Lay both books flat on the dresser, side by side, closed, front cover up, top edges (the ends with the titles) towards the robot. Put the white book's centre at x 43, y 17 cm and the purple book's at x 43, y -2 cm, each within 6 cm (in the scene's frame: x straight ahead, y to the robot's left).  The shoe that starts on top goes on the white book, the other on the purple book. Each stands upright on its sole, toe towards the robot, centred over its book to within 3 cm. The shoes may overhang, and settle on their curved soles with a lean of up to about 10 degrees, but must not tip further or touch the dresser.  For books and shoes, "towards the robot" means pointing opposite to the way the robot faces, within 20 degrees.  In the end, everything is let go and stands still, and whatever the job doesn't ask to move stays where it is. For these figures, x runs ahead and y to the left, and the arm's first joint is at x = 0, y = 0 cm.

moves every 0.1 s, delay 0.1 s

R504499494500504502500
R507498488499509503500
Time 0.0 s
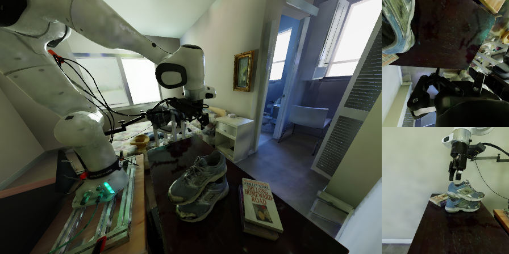C522 R498554386502594534435475571089e389446341

R515496476498518507500
R522494466497525509500
R528494454496532512500
R531495447495537515500
R532497444495540516500
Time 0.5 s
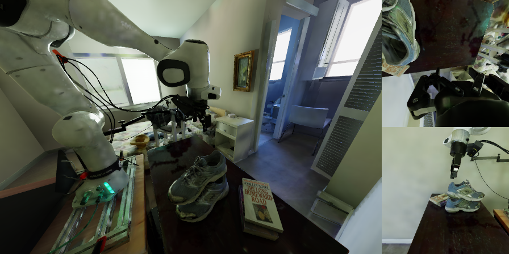C522 R503553377503594533458471586089e391446342

R533499444495542516500
R532502445494543516500
R531505445494544516500
R530507446494544516500
R529509446494545516500
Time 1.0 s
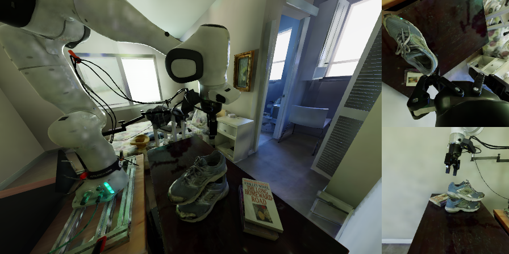C522 R514553358503596528514472595089e400447345

R527512446494545515500
R526514447494546515500
R524517448494546514500
R523520449494547514500
R522523451494547513500
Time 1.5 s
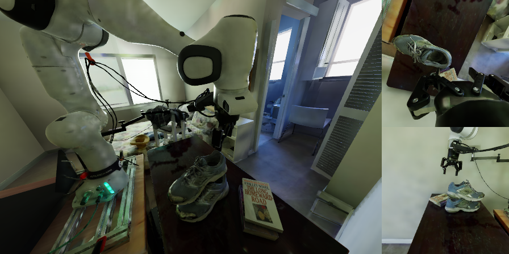C522 R523558339502598521568483571089e411449347

R521525452494547512500
R520529454495548511500
R519531455495548510500
R519535456495548509500
R518538457495548508500
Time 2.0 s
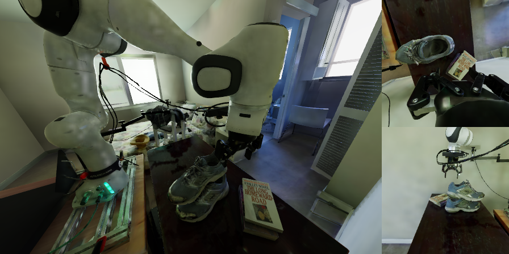C522 R527568322498599514598499521089e424455349

R517541458494548506500
R515544459494547506500
R513547461494547505500
R511548463494546504500
R509546466494542504500
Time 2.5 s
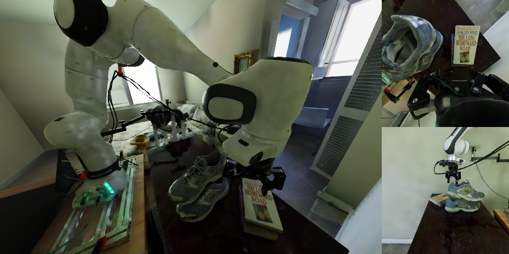C522 R530583308497600508592506462089e437463351

R508543470495537503500
R508533477496529502500
R508525482497522501500
R507514489499514500500
R507506493500508499500
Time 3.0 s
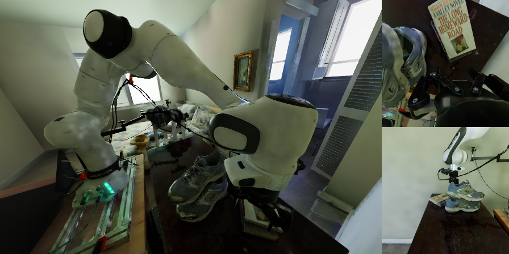C522 R531597299495600503570506429089e446472353

R506501495501504499500
R506498496501503499500
R505498497501503499500
R504499498
R504500498
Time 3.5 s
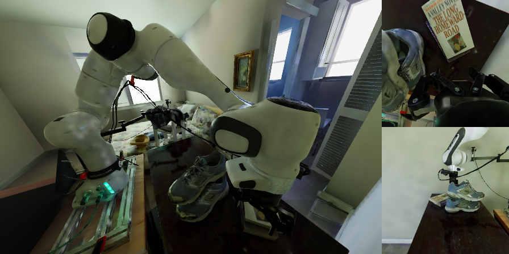C522 R532598298495600503568505427089e447473353

R504500498
R504500498
R503500498
R503500498
R503500499
R503501499
R502501499
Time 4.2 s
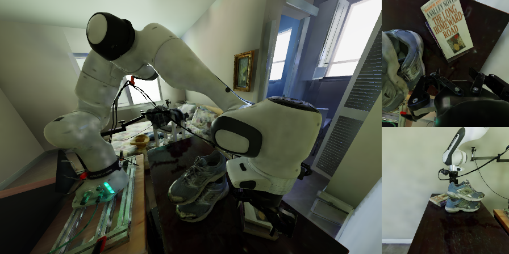C522 R532598298496600503567505426089e447473353

R502501499
R502501499
R502501500
R502500500
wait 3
R502508501
R503516503
R503530505
R505541507500500499500
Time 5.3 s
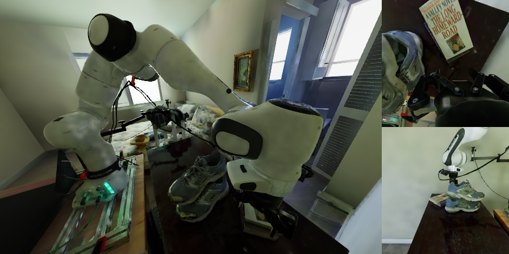C522 R532600298496600504566506425089e448474353

R506546505
R506546503
R506539502
R507531501
R512520504
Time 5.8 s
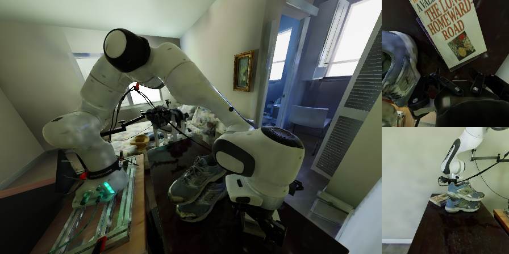C522 R533615301495600504564506424089e454482354

R516512508500497498500
R520505510499494498500
R522502510499491499500
R526501513499484500500
R529501516498478501500
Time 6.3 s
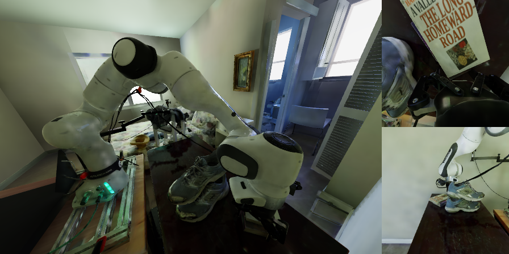C522 R538619303496600503567505426089e457486354

R531501524498472502500
R533502530498469503500
R530502536498468503500
R528502539497467503500
R522502544496468503500
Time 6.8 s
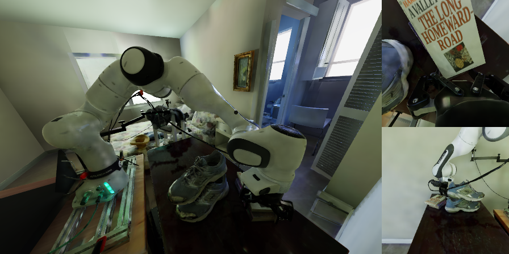C522 R549619312496600500587503450089e459491356

R517502548496469503500
R510501551496470503500
R504501553497472503500
R498500554498473502500
R494500555499474502500
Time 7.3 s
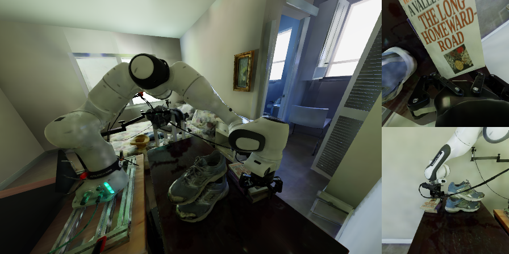C522 R556619330495600495598504482089e459493363

R488500555500475501500
R483498555501475501500
R475497555501476501500
R469495555502477501500
R464494555502477501500
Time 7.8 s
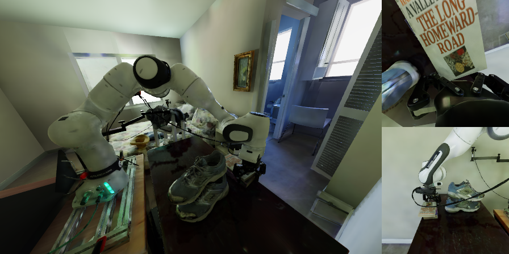C522 R555621350496600494599505509089e457492370

R460493554502477501500
R457492551502476501500
R454492548502476501500
R451493546501475501500
R449493543501475500500
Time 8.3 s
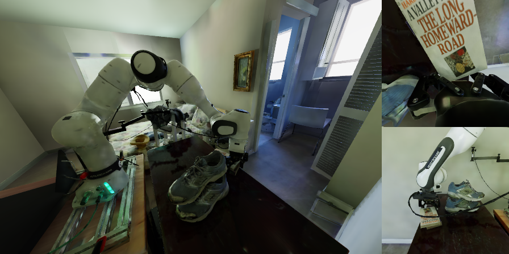C522 R546621370497600496594504534089e451486376

R447493541501474500500
R445493540501474500500
R443492537501474500500
R441492534501474500500
R440492531501473500500
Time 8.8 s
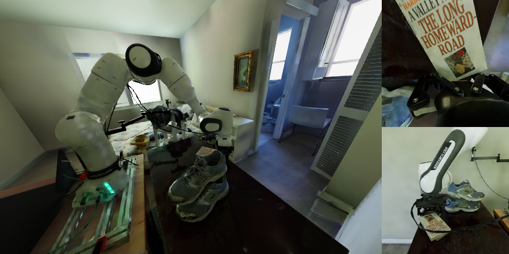C522 R532621386498600497581503558089e444479379

R439492529501473499500
R437492526501473499500
R436492523500473499500
R434492520500473500500
R434492517501473500500
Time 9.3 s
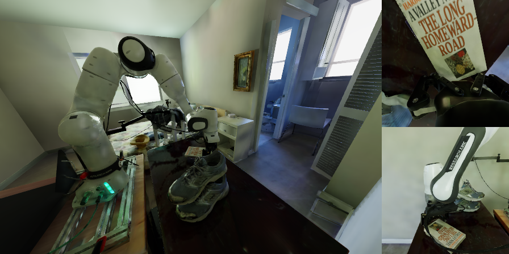C522 R515622398500600499561501579089e437472381

R438492513501475500500
R443491508501477500500
R453491504500481499500
R461491501500484499500
R473483498500488499500
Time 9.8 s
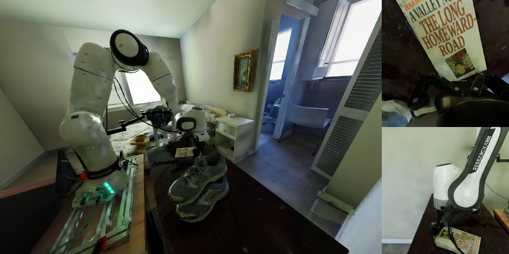C522 R499621404500600500541500591089e431466380

R483475495500492500500
R490465493500494500500
R493457491499496500500
R492458487499501500500
R488463484499506501500
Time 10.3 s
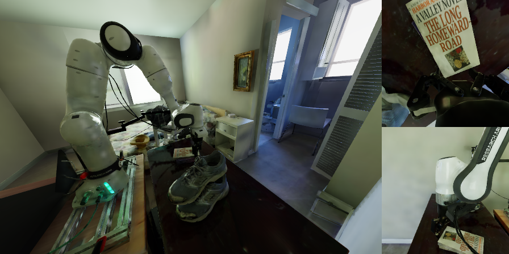C522 R498614404501600501536499593089e427462377

R481474479499515501494
R476483474499521501494
R472489467499530501489
R469491462499537501495
R469491461499539501491
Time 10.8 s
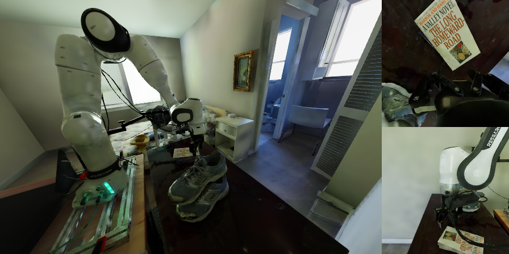C522 R497607396500600500559500581079e421456372

R470490463500540500500
R473493470500534499492
R476496476501529499500
R479505483501520499500
R482514488501515499500
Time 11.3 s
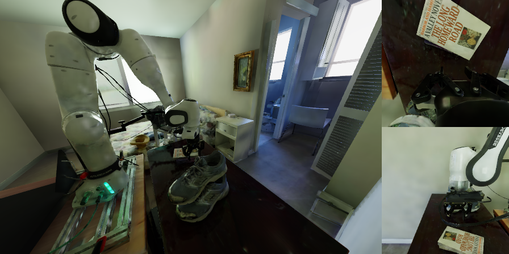C522 R491606384499600499589501545069e417454367

R485519494501509499500
R489522497500504499500
R492518499
R494512498
R496506497
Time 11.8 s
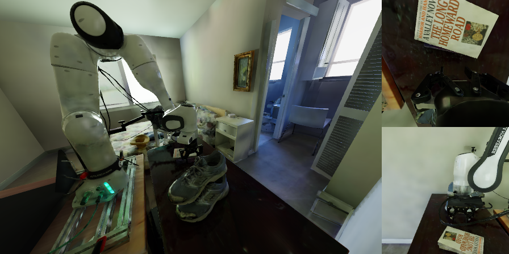C522 R487612382499600500594501534069e419455369

R498501498
R498500498
R498499499
R498500499
R498500499
R498500499
R498500499
R498500500
R497500499
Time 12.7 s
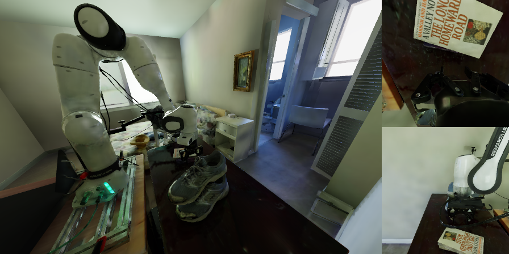C522 R487613381499600500594501534069e420456370

R497500499
R496500499
R493500506
R490501514
R486501525
R483501533
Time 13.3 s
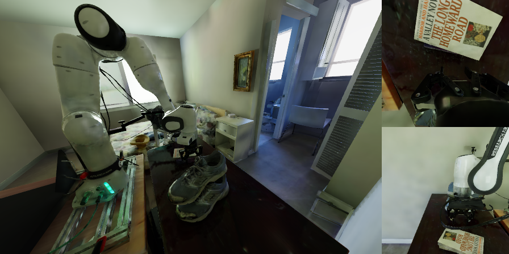C522 R487613383499600500593500536069e420456371

R480500539
R479500541
R480500540
R480500539
R481500539
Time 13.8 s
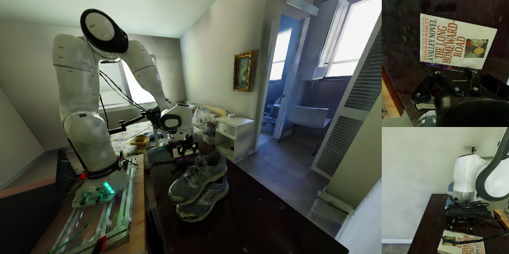C522 R481613397499600501593500537069e417456375

R483501539
R483501540
R484501540
R484502539
R484502539
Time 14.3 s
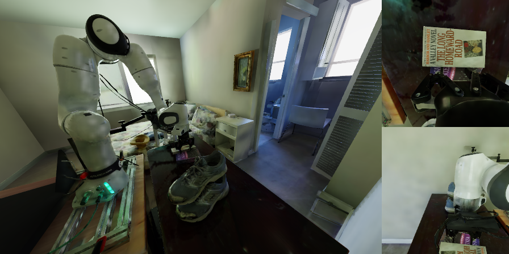C522 R475613412500600501593500536069e414456379

R486502533
R488503528
R492507519
R495511513
R498514506497501501500
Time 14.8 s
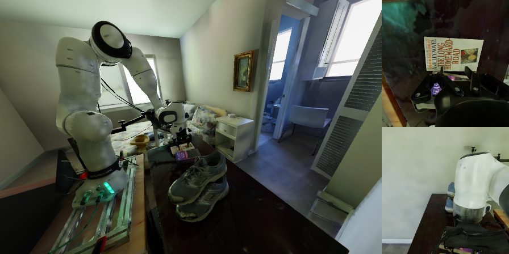C522 R471614424501600502593499537069e412458384

R500515502
R503511493
R506507486
R511504476500500500500
R514502469
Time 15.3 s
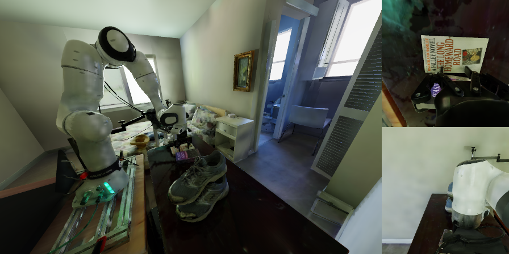C522 R472617422500600499593500536069e414460387

R515501462500498500500
R514501458
R513500458500497500500
R512499458
R509498465
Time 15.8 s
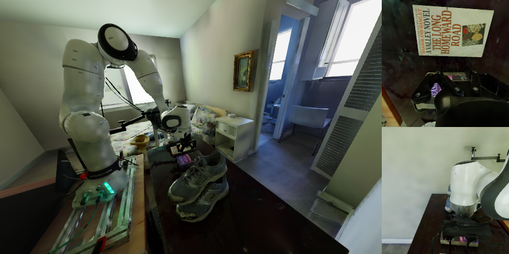C522 R479619409500600499593500537069e418460383

R505498472
R501497483
R497496491
R495496496
R494496498
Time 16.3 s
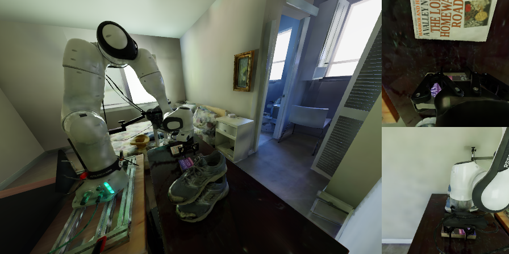C522 R483619401500600499593501537069e421460381

R494496498
R494496498
R494496498
R495496498
R497496499
R499497500
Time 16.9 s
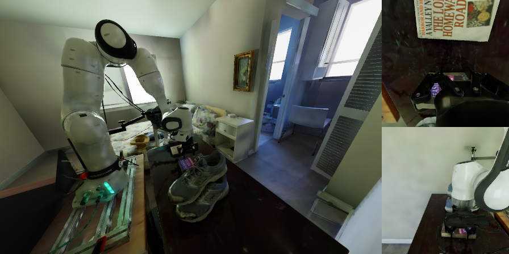C522 R481619401500600499592500538069e420459380

hold
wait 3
R499495505500499500500
R497489510
R498480508500495500500
R498472503500492500500
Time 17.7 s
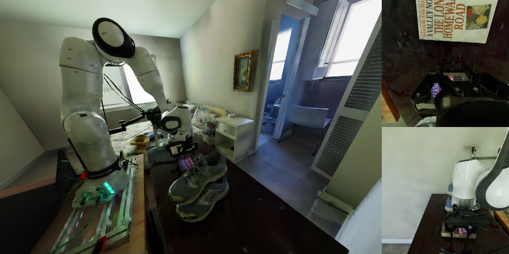C522 R481617402501600500592499539069e418458378

R499459493500487500500
R500447486500482500500
R501436479500477500500
R501429476501474500500
R501427471501472500500
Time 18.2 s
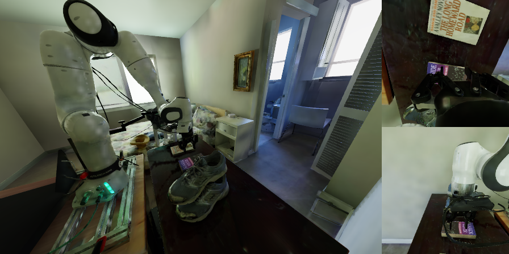C522 R484602399503600500582497557069e410451367

R502427468501470499500
R505431462501469498500
R508435457500468498500
R511442452499468498500
R514446449499467497500
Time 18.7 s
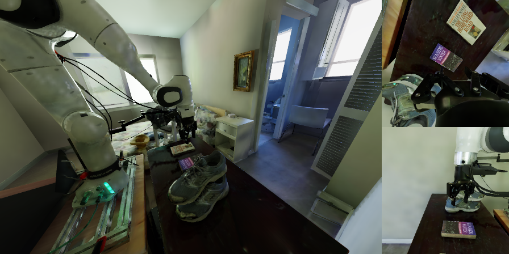C522 R488577388505600504554494584069e396446343

R519452445498467497500
R522456441497467496500
R525462437496468496492
R527467434496468496492
R528473431496468496490
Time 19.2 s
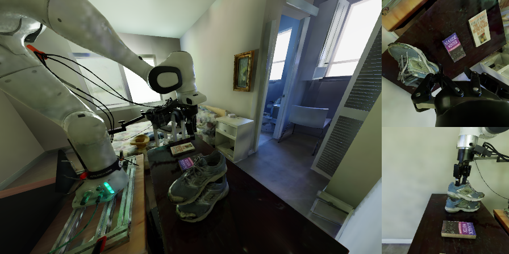C522 R494560369508599508513491599064e385448328

R530478429495468496500
R531484427494469496494
R531488426494470496500
R530492431494474497494
R529496437494477498500
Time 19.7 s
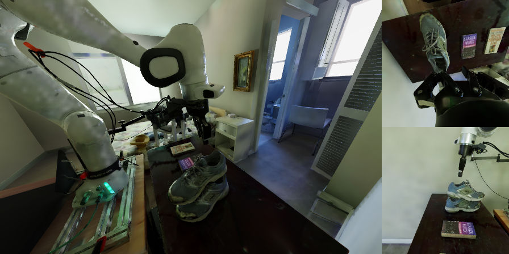C522 R504554345512599511473492596054e384450321

R525498452493482499500
R521499463493486500500
R516498478494492501500
R513497486494496501500
R510497491495499502500
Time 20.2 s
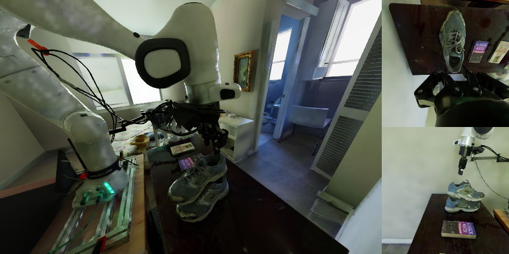C522 R509554330514598512454496589051e386451319

R509497492496500502500
R508497492496500502500
R508496492496501502500
R508496492496501501500
R508496492496501501500
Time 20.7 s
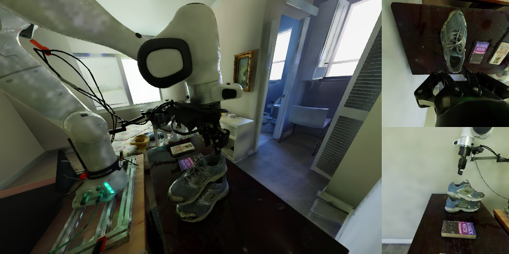C522 R509554330513599511453496588051e387451320

R508496492497501501500
R508496492497501501500
R508496492497501501500
R508496492497501501500
R508496492497501501500
R507497493497501502500
R505498495497501501500
R503499498
hold
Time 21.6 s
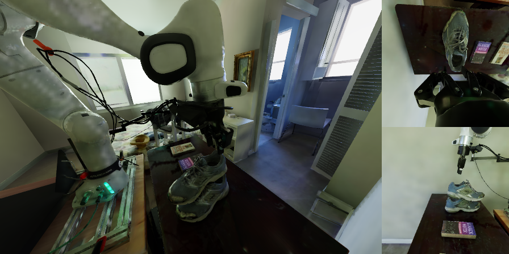C522 R511553328513599509453498588051e389450321

hold
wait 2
R498511499500500501500
R496522499500499501500
R495541499500498500500
R495556500
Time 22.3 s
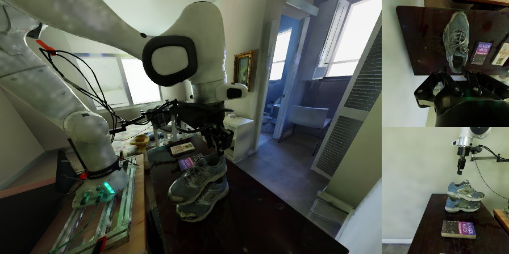C522 R511555328511599508453498588051e391450323

R497559501500498499500
R500555501
R503544501
R506535499497499498500
R505523497497499498460
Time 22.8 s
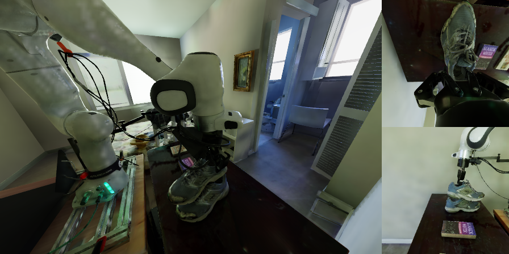C522 R510574330510599511452495588051e400449329

R503513496497499498460
R502506495498499498460
R501504496499500497462
R501503496500500497472
R501503497500500497483
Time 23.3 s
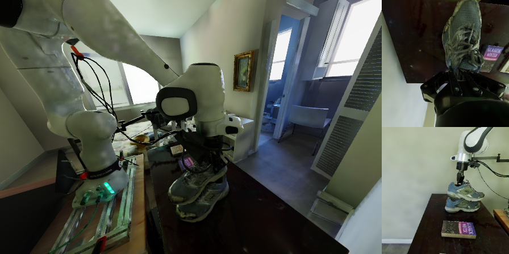C522 R511577329510599508451498587015e405449336

R500503498501500498487
R500503498501500498487
R500503498501500498487
R500503498
R500503498
R500503498
R500503498
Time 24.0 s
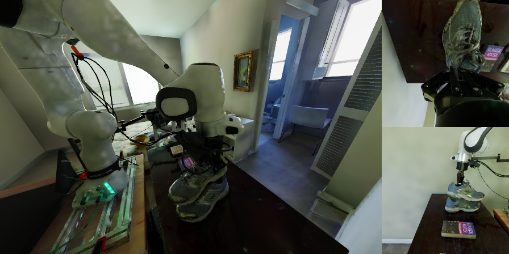C522 R511577329510599508451498587013e405449336

R500492499
R500481499
R499472503
R498466509
R493469524501500501490
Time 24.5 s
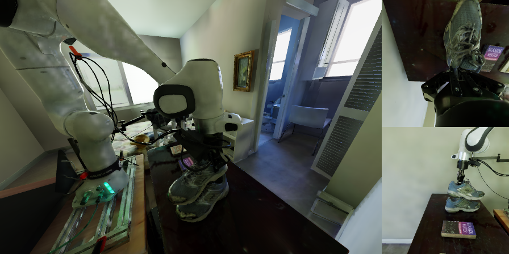C522 R511574329512599507450500587013e402448335

R490474535
R484481553500500502490
R477487567499500503490
R471494577498500504490
R469498581497500504490
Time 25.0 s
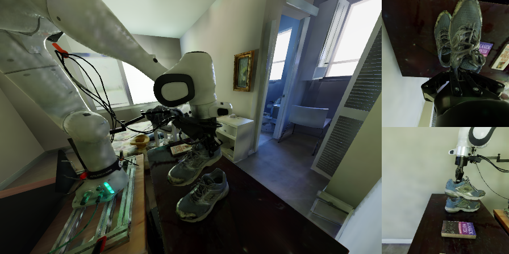C522 R508569346511599507449500586013e397448331

R468503580496500505490
R469506578496501505490
R470511577495501505490
R472515577495501505490
R473520578495501505490
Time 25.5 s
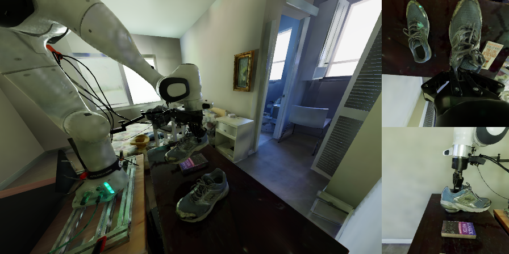C522 R498571378507600505446499584013e397447337

R475524579495501504490
R478528579495501503490
R481530578494501503490
R483531577494501503490
R485532576494501503490
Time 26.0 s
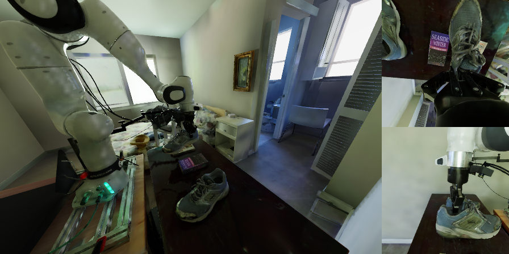C522 R487580408502600503444499583013e403447354

R488532567494501503490
R491532557495501502490
R495529542495502502490
R497525530496502501490
R500516518497503501490
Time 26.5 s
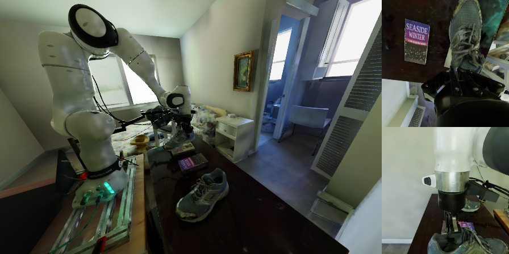C522 R481592430500600499442501582013e407452374

R500508511498503501490
R499501507499503501490
R498498506
R497497505
R496498505
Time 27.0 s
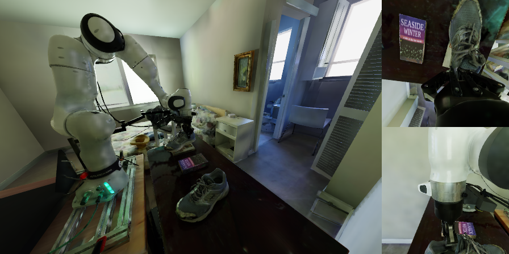C522 R482595433501600498443502582013e408454380

R496498504
R496498504
R496498504
R496498504
R496498504
R496498504
R496499503
R497499501
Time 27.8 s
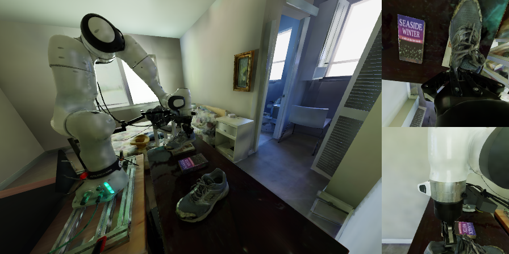C522 R482595434501600498444502583013e408454380

R498499499
R499500498
R499500497
R499500497
R499500497
R499500497
R499500497
R500500498
hold
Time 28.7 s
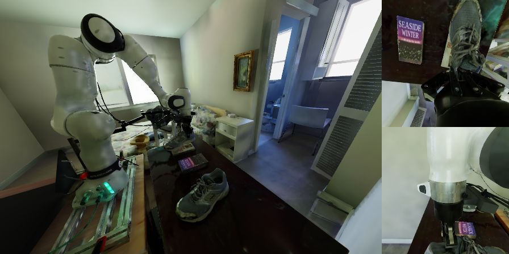C522 R481595434500600498445502583013e408454380

hold
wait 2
R500506497
R500513495500498500490
R500517495
R500520496
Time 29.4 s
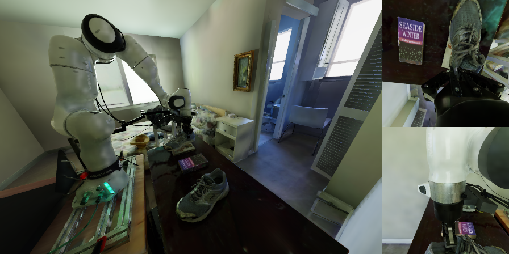C522 R481596433499600497445502584013e408455381

R501516498501498499538
R502510499501498499538
R502506500501498498537
R502503500501498498527
R502504500501498498517
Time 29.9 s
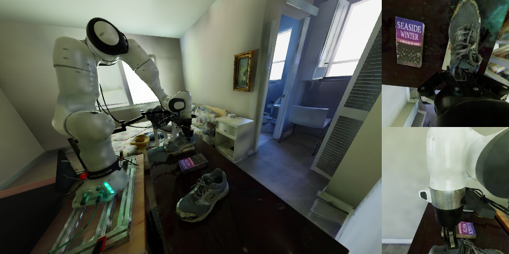C522 R480599432498600496445502583038e409456383

R502504500501498498507
R502504500
R502504500
R502504500
R501504499
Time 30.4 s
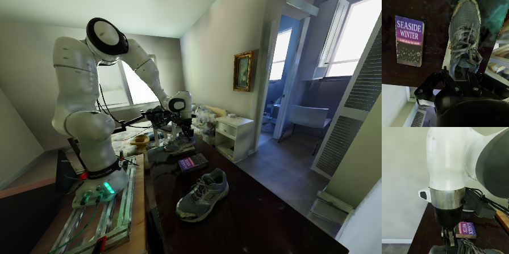C522 R481599433499600497444502583051e409456383

R499504498
R498503498
R498502499
R499490500
R499479500
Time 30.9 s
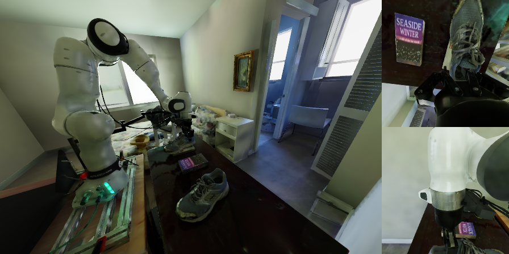C522 R481600432500600497443502582051e409456383

R499461500
R499444499
R499443492
R500449486
R503464471499503502500
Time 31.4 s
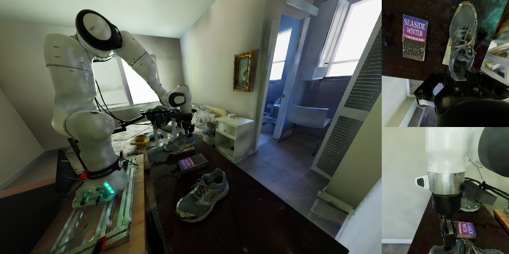C522 R483588433501600498442502581051e407453376

R507476459498503502500
R514484441497504503500
R519486427497503503500
R523487417497503503500
R524488412497502503500
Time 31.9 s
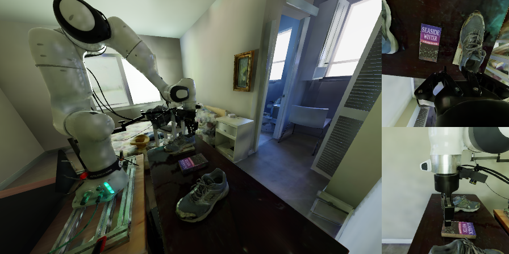C522 R490581417499600497445502584051e407450367

R523490412498502503500
R522492414498502503500
R523494416498502503500
R523496417497502503500
R525499418497502503500
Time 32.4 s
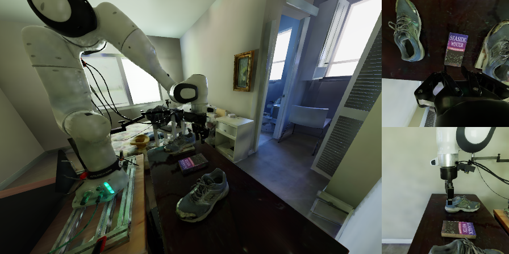C522 R502580385498600495449503586051e409449359

R528501418496502504500
R529503425496502504500
R529505432496502504500
R524505449497501503500
R518504462497501503500
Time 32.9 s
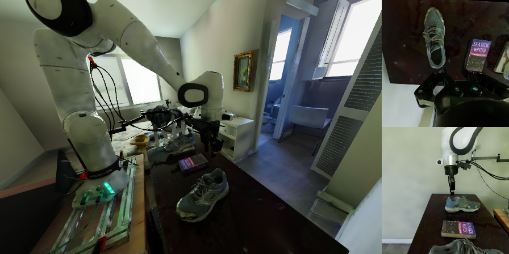C522 R512581356496600494451504587051e414450358

R511501479498500503500
R506499490498500503500
R503497497
R502496499
R501496499
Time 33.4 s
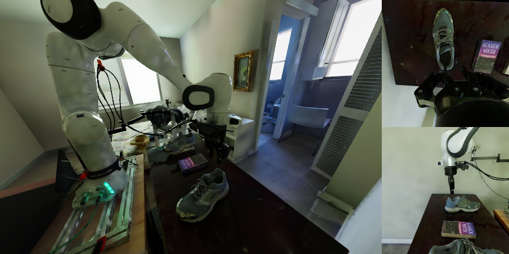C522 R515582348495600491451505587051e418453361

R501496499
R500496499
R500496500
R500496500
R500496500
R500496500
R500496499
R501497499
R501498499
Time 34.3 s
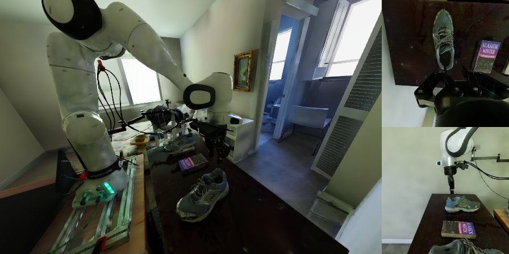C522 R515582348494599491451504587051e418453361

R500499498
hold
R500499498
R500499498
R500499499
R500499499
R500499499
R500499499
R500499499
R495509497500501500500
R491520495500502500500
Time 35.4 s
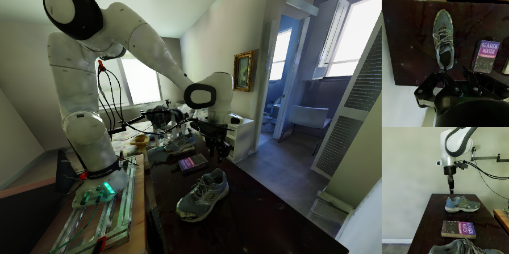C522 R515582348493599491451504587051e419453362

R486538494
R483553492500503499500
R486557491
R489556492
R494546494
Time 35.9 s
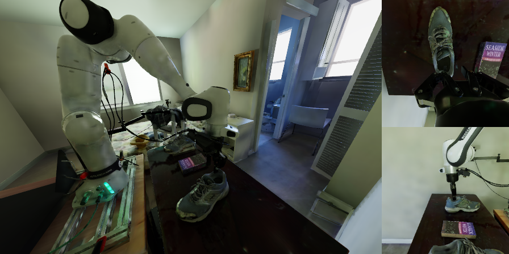C522 R511595347491599493454503589051e424456365

R498537496
R500523497499500498460
R501512498500500498460
R502504499500500497460
R504500501501500497463
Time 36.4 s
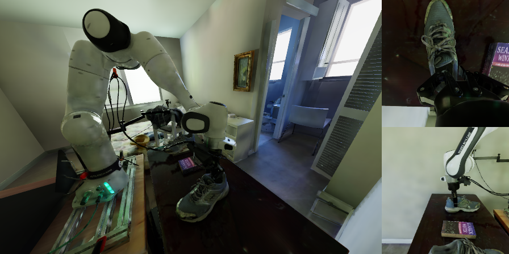C522 R509606345490599491454504589032e430461370

R503499501501500497473
R503499501501500498484
R503499501501500498489
R503499501501500498489
R503499501501500498489
R503499501
R502499501
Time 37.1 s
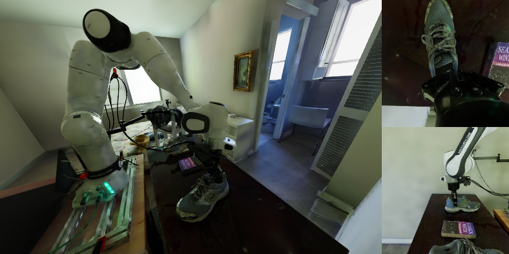C522 R509606345491599491455504589012e430461370

R502499501
R502500501
R502490501
R502480501
R502468504
R500458506
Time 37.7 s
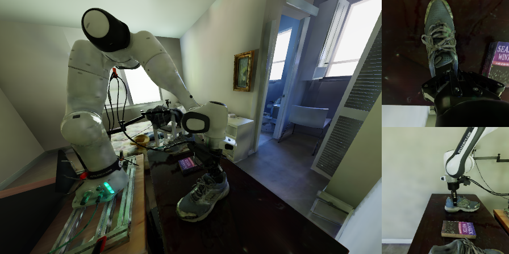C522 R510605345492599491454504589012e429461369

R494457516500502499490
R490460527501503500490
R485463545501505500490
R481465558500506500490
R477470570500507501490
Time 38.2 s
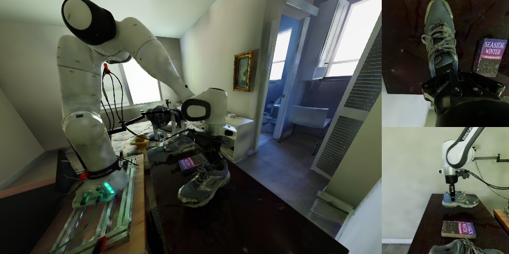C522 R511593353493599492456504590012e422456366

R475474576500508501490
R474482578500508501490
R475488578499509501490
R478494570498508501490
R482498563498507501490
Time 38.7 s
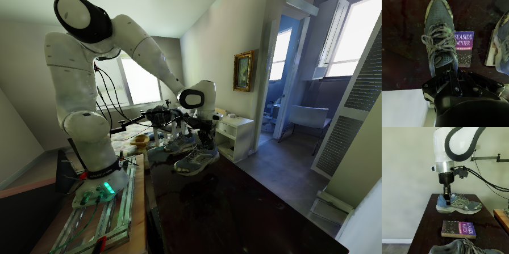C522 R505587383493600494463503593012e415453367

R487503548498506501490
R491508536498506501490
R494515523498505501490
R496520516498504501490
R498516509498503500490
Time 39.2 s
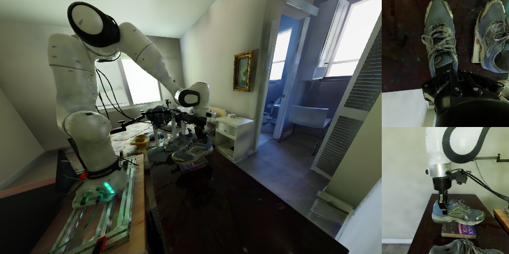C522 R501589400492599494467503594012e414454372

R501510505498502499490
R502504503
R502500503
R501499503
R500499503
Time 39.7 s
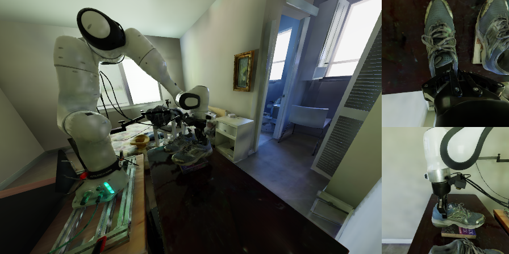C522 R501593401491599493468504595012e416455376

R499500502
R499500502
R499500502
R499500502
R499500502
R499500502
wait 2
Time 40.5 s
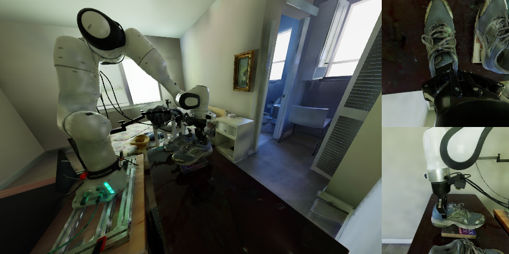C522 R501592402492599493469504595012e416455376

hold
R500500497
R500500497
R500500497
R500500498
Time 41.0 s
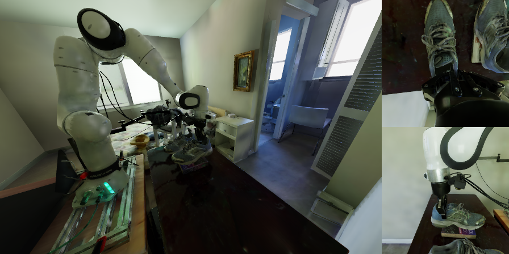C522 R501592403492599493469504595012e416456376

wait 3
R498506498
R498512498
R498515498
R498516499
R498515501
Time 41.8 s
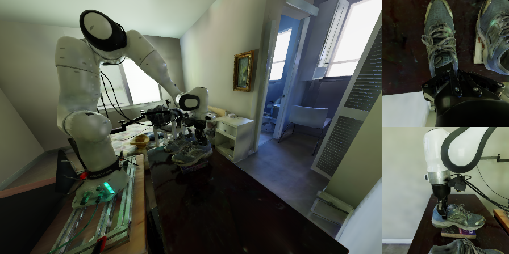C522 R501595401492599492470506595012e416456377

R498514504
R498510505502500501539
R498506505502499501539
R499503504502499501538
R499502504503499501528
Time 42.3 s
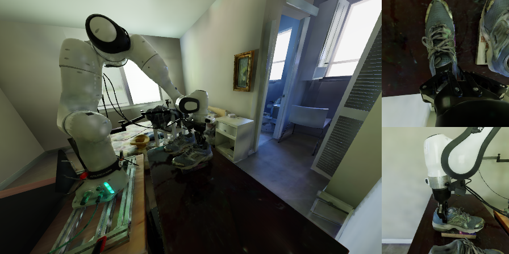C522 R500598401493599490470507595027e417458379

R499502504503499501518
R499502504503499501508
R498502504
R498502504
R498502503
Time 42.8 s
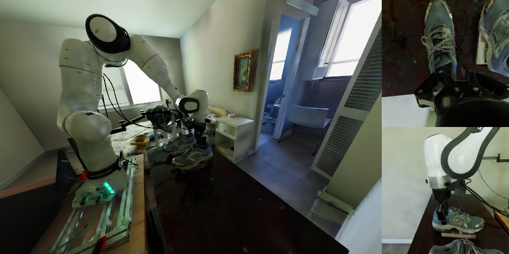C522 R500598401493599491470506595050e417458379

R499502502
R499502502
R499502501
R499502501
R500493501
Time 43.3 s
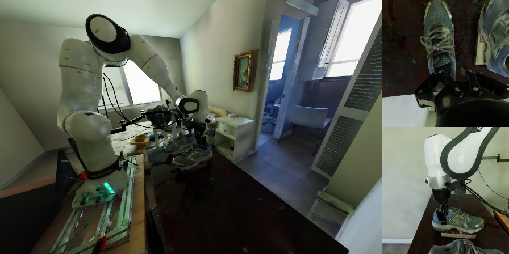C522 R500598402492599492469505595050e417457379

R501485502
R502469503
R503454503
R504440503500500502516
R506431504499501502516
R507433505499502502529
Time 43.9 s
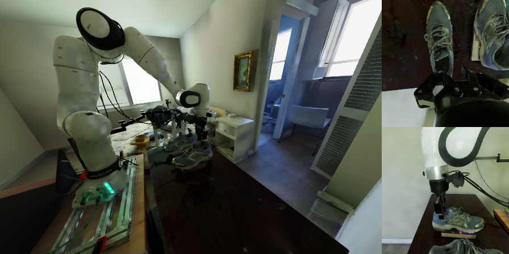C522 R503588404493600493468504595058e415455375

R507438505499502501519
R505453502498501501523
R503465500497501501516
R500480498497501502506
R498489497497501502500
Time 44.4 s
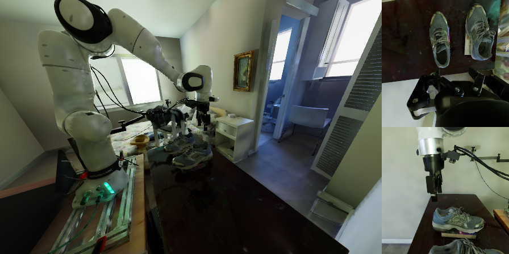C522 R507568407493600496468502595089e411451368

R496495496496501502500
R496497495497501501500
R497497496497501501500
R497497496497501501500
R497497496497501501500
R497497496497501501500
R497497496497501501500
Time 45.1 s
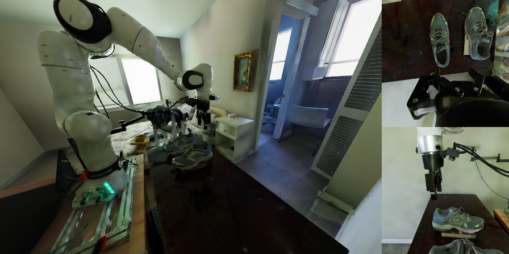C522 R507567407493600495468502595089e411451367

R497497497497501501500
R498497498
R499498499
hold
hold
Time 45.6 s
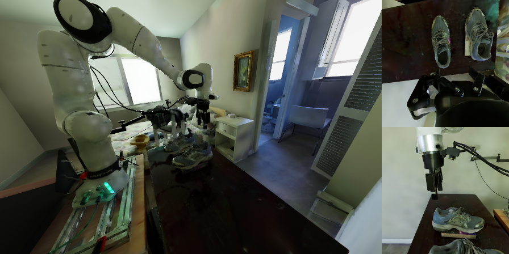C522 R506567406492599493469504595089e411451368

hold
hold
hold
hold
hold
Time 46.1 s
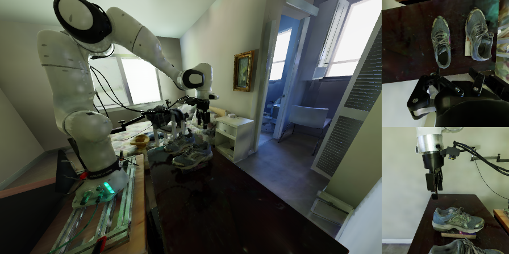C522 R506566406492599492469505595089e411451368

hold
hold
hold
hold
hold
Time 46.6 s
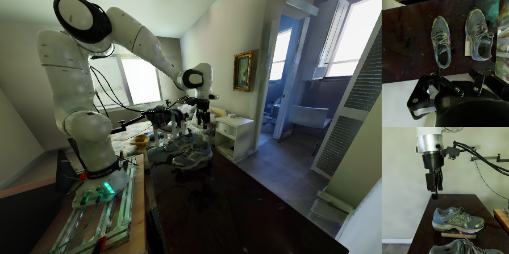C522 R506566406492599492469505595089e411451368

hold
hold
hold
hold
hold
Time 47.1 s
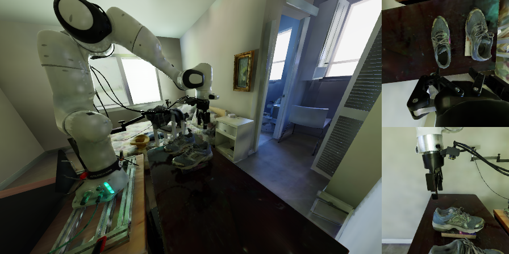C522 R506566406492599492469505595089e411451368

done
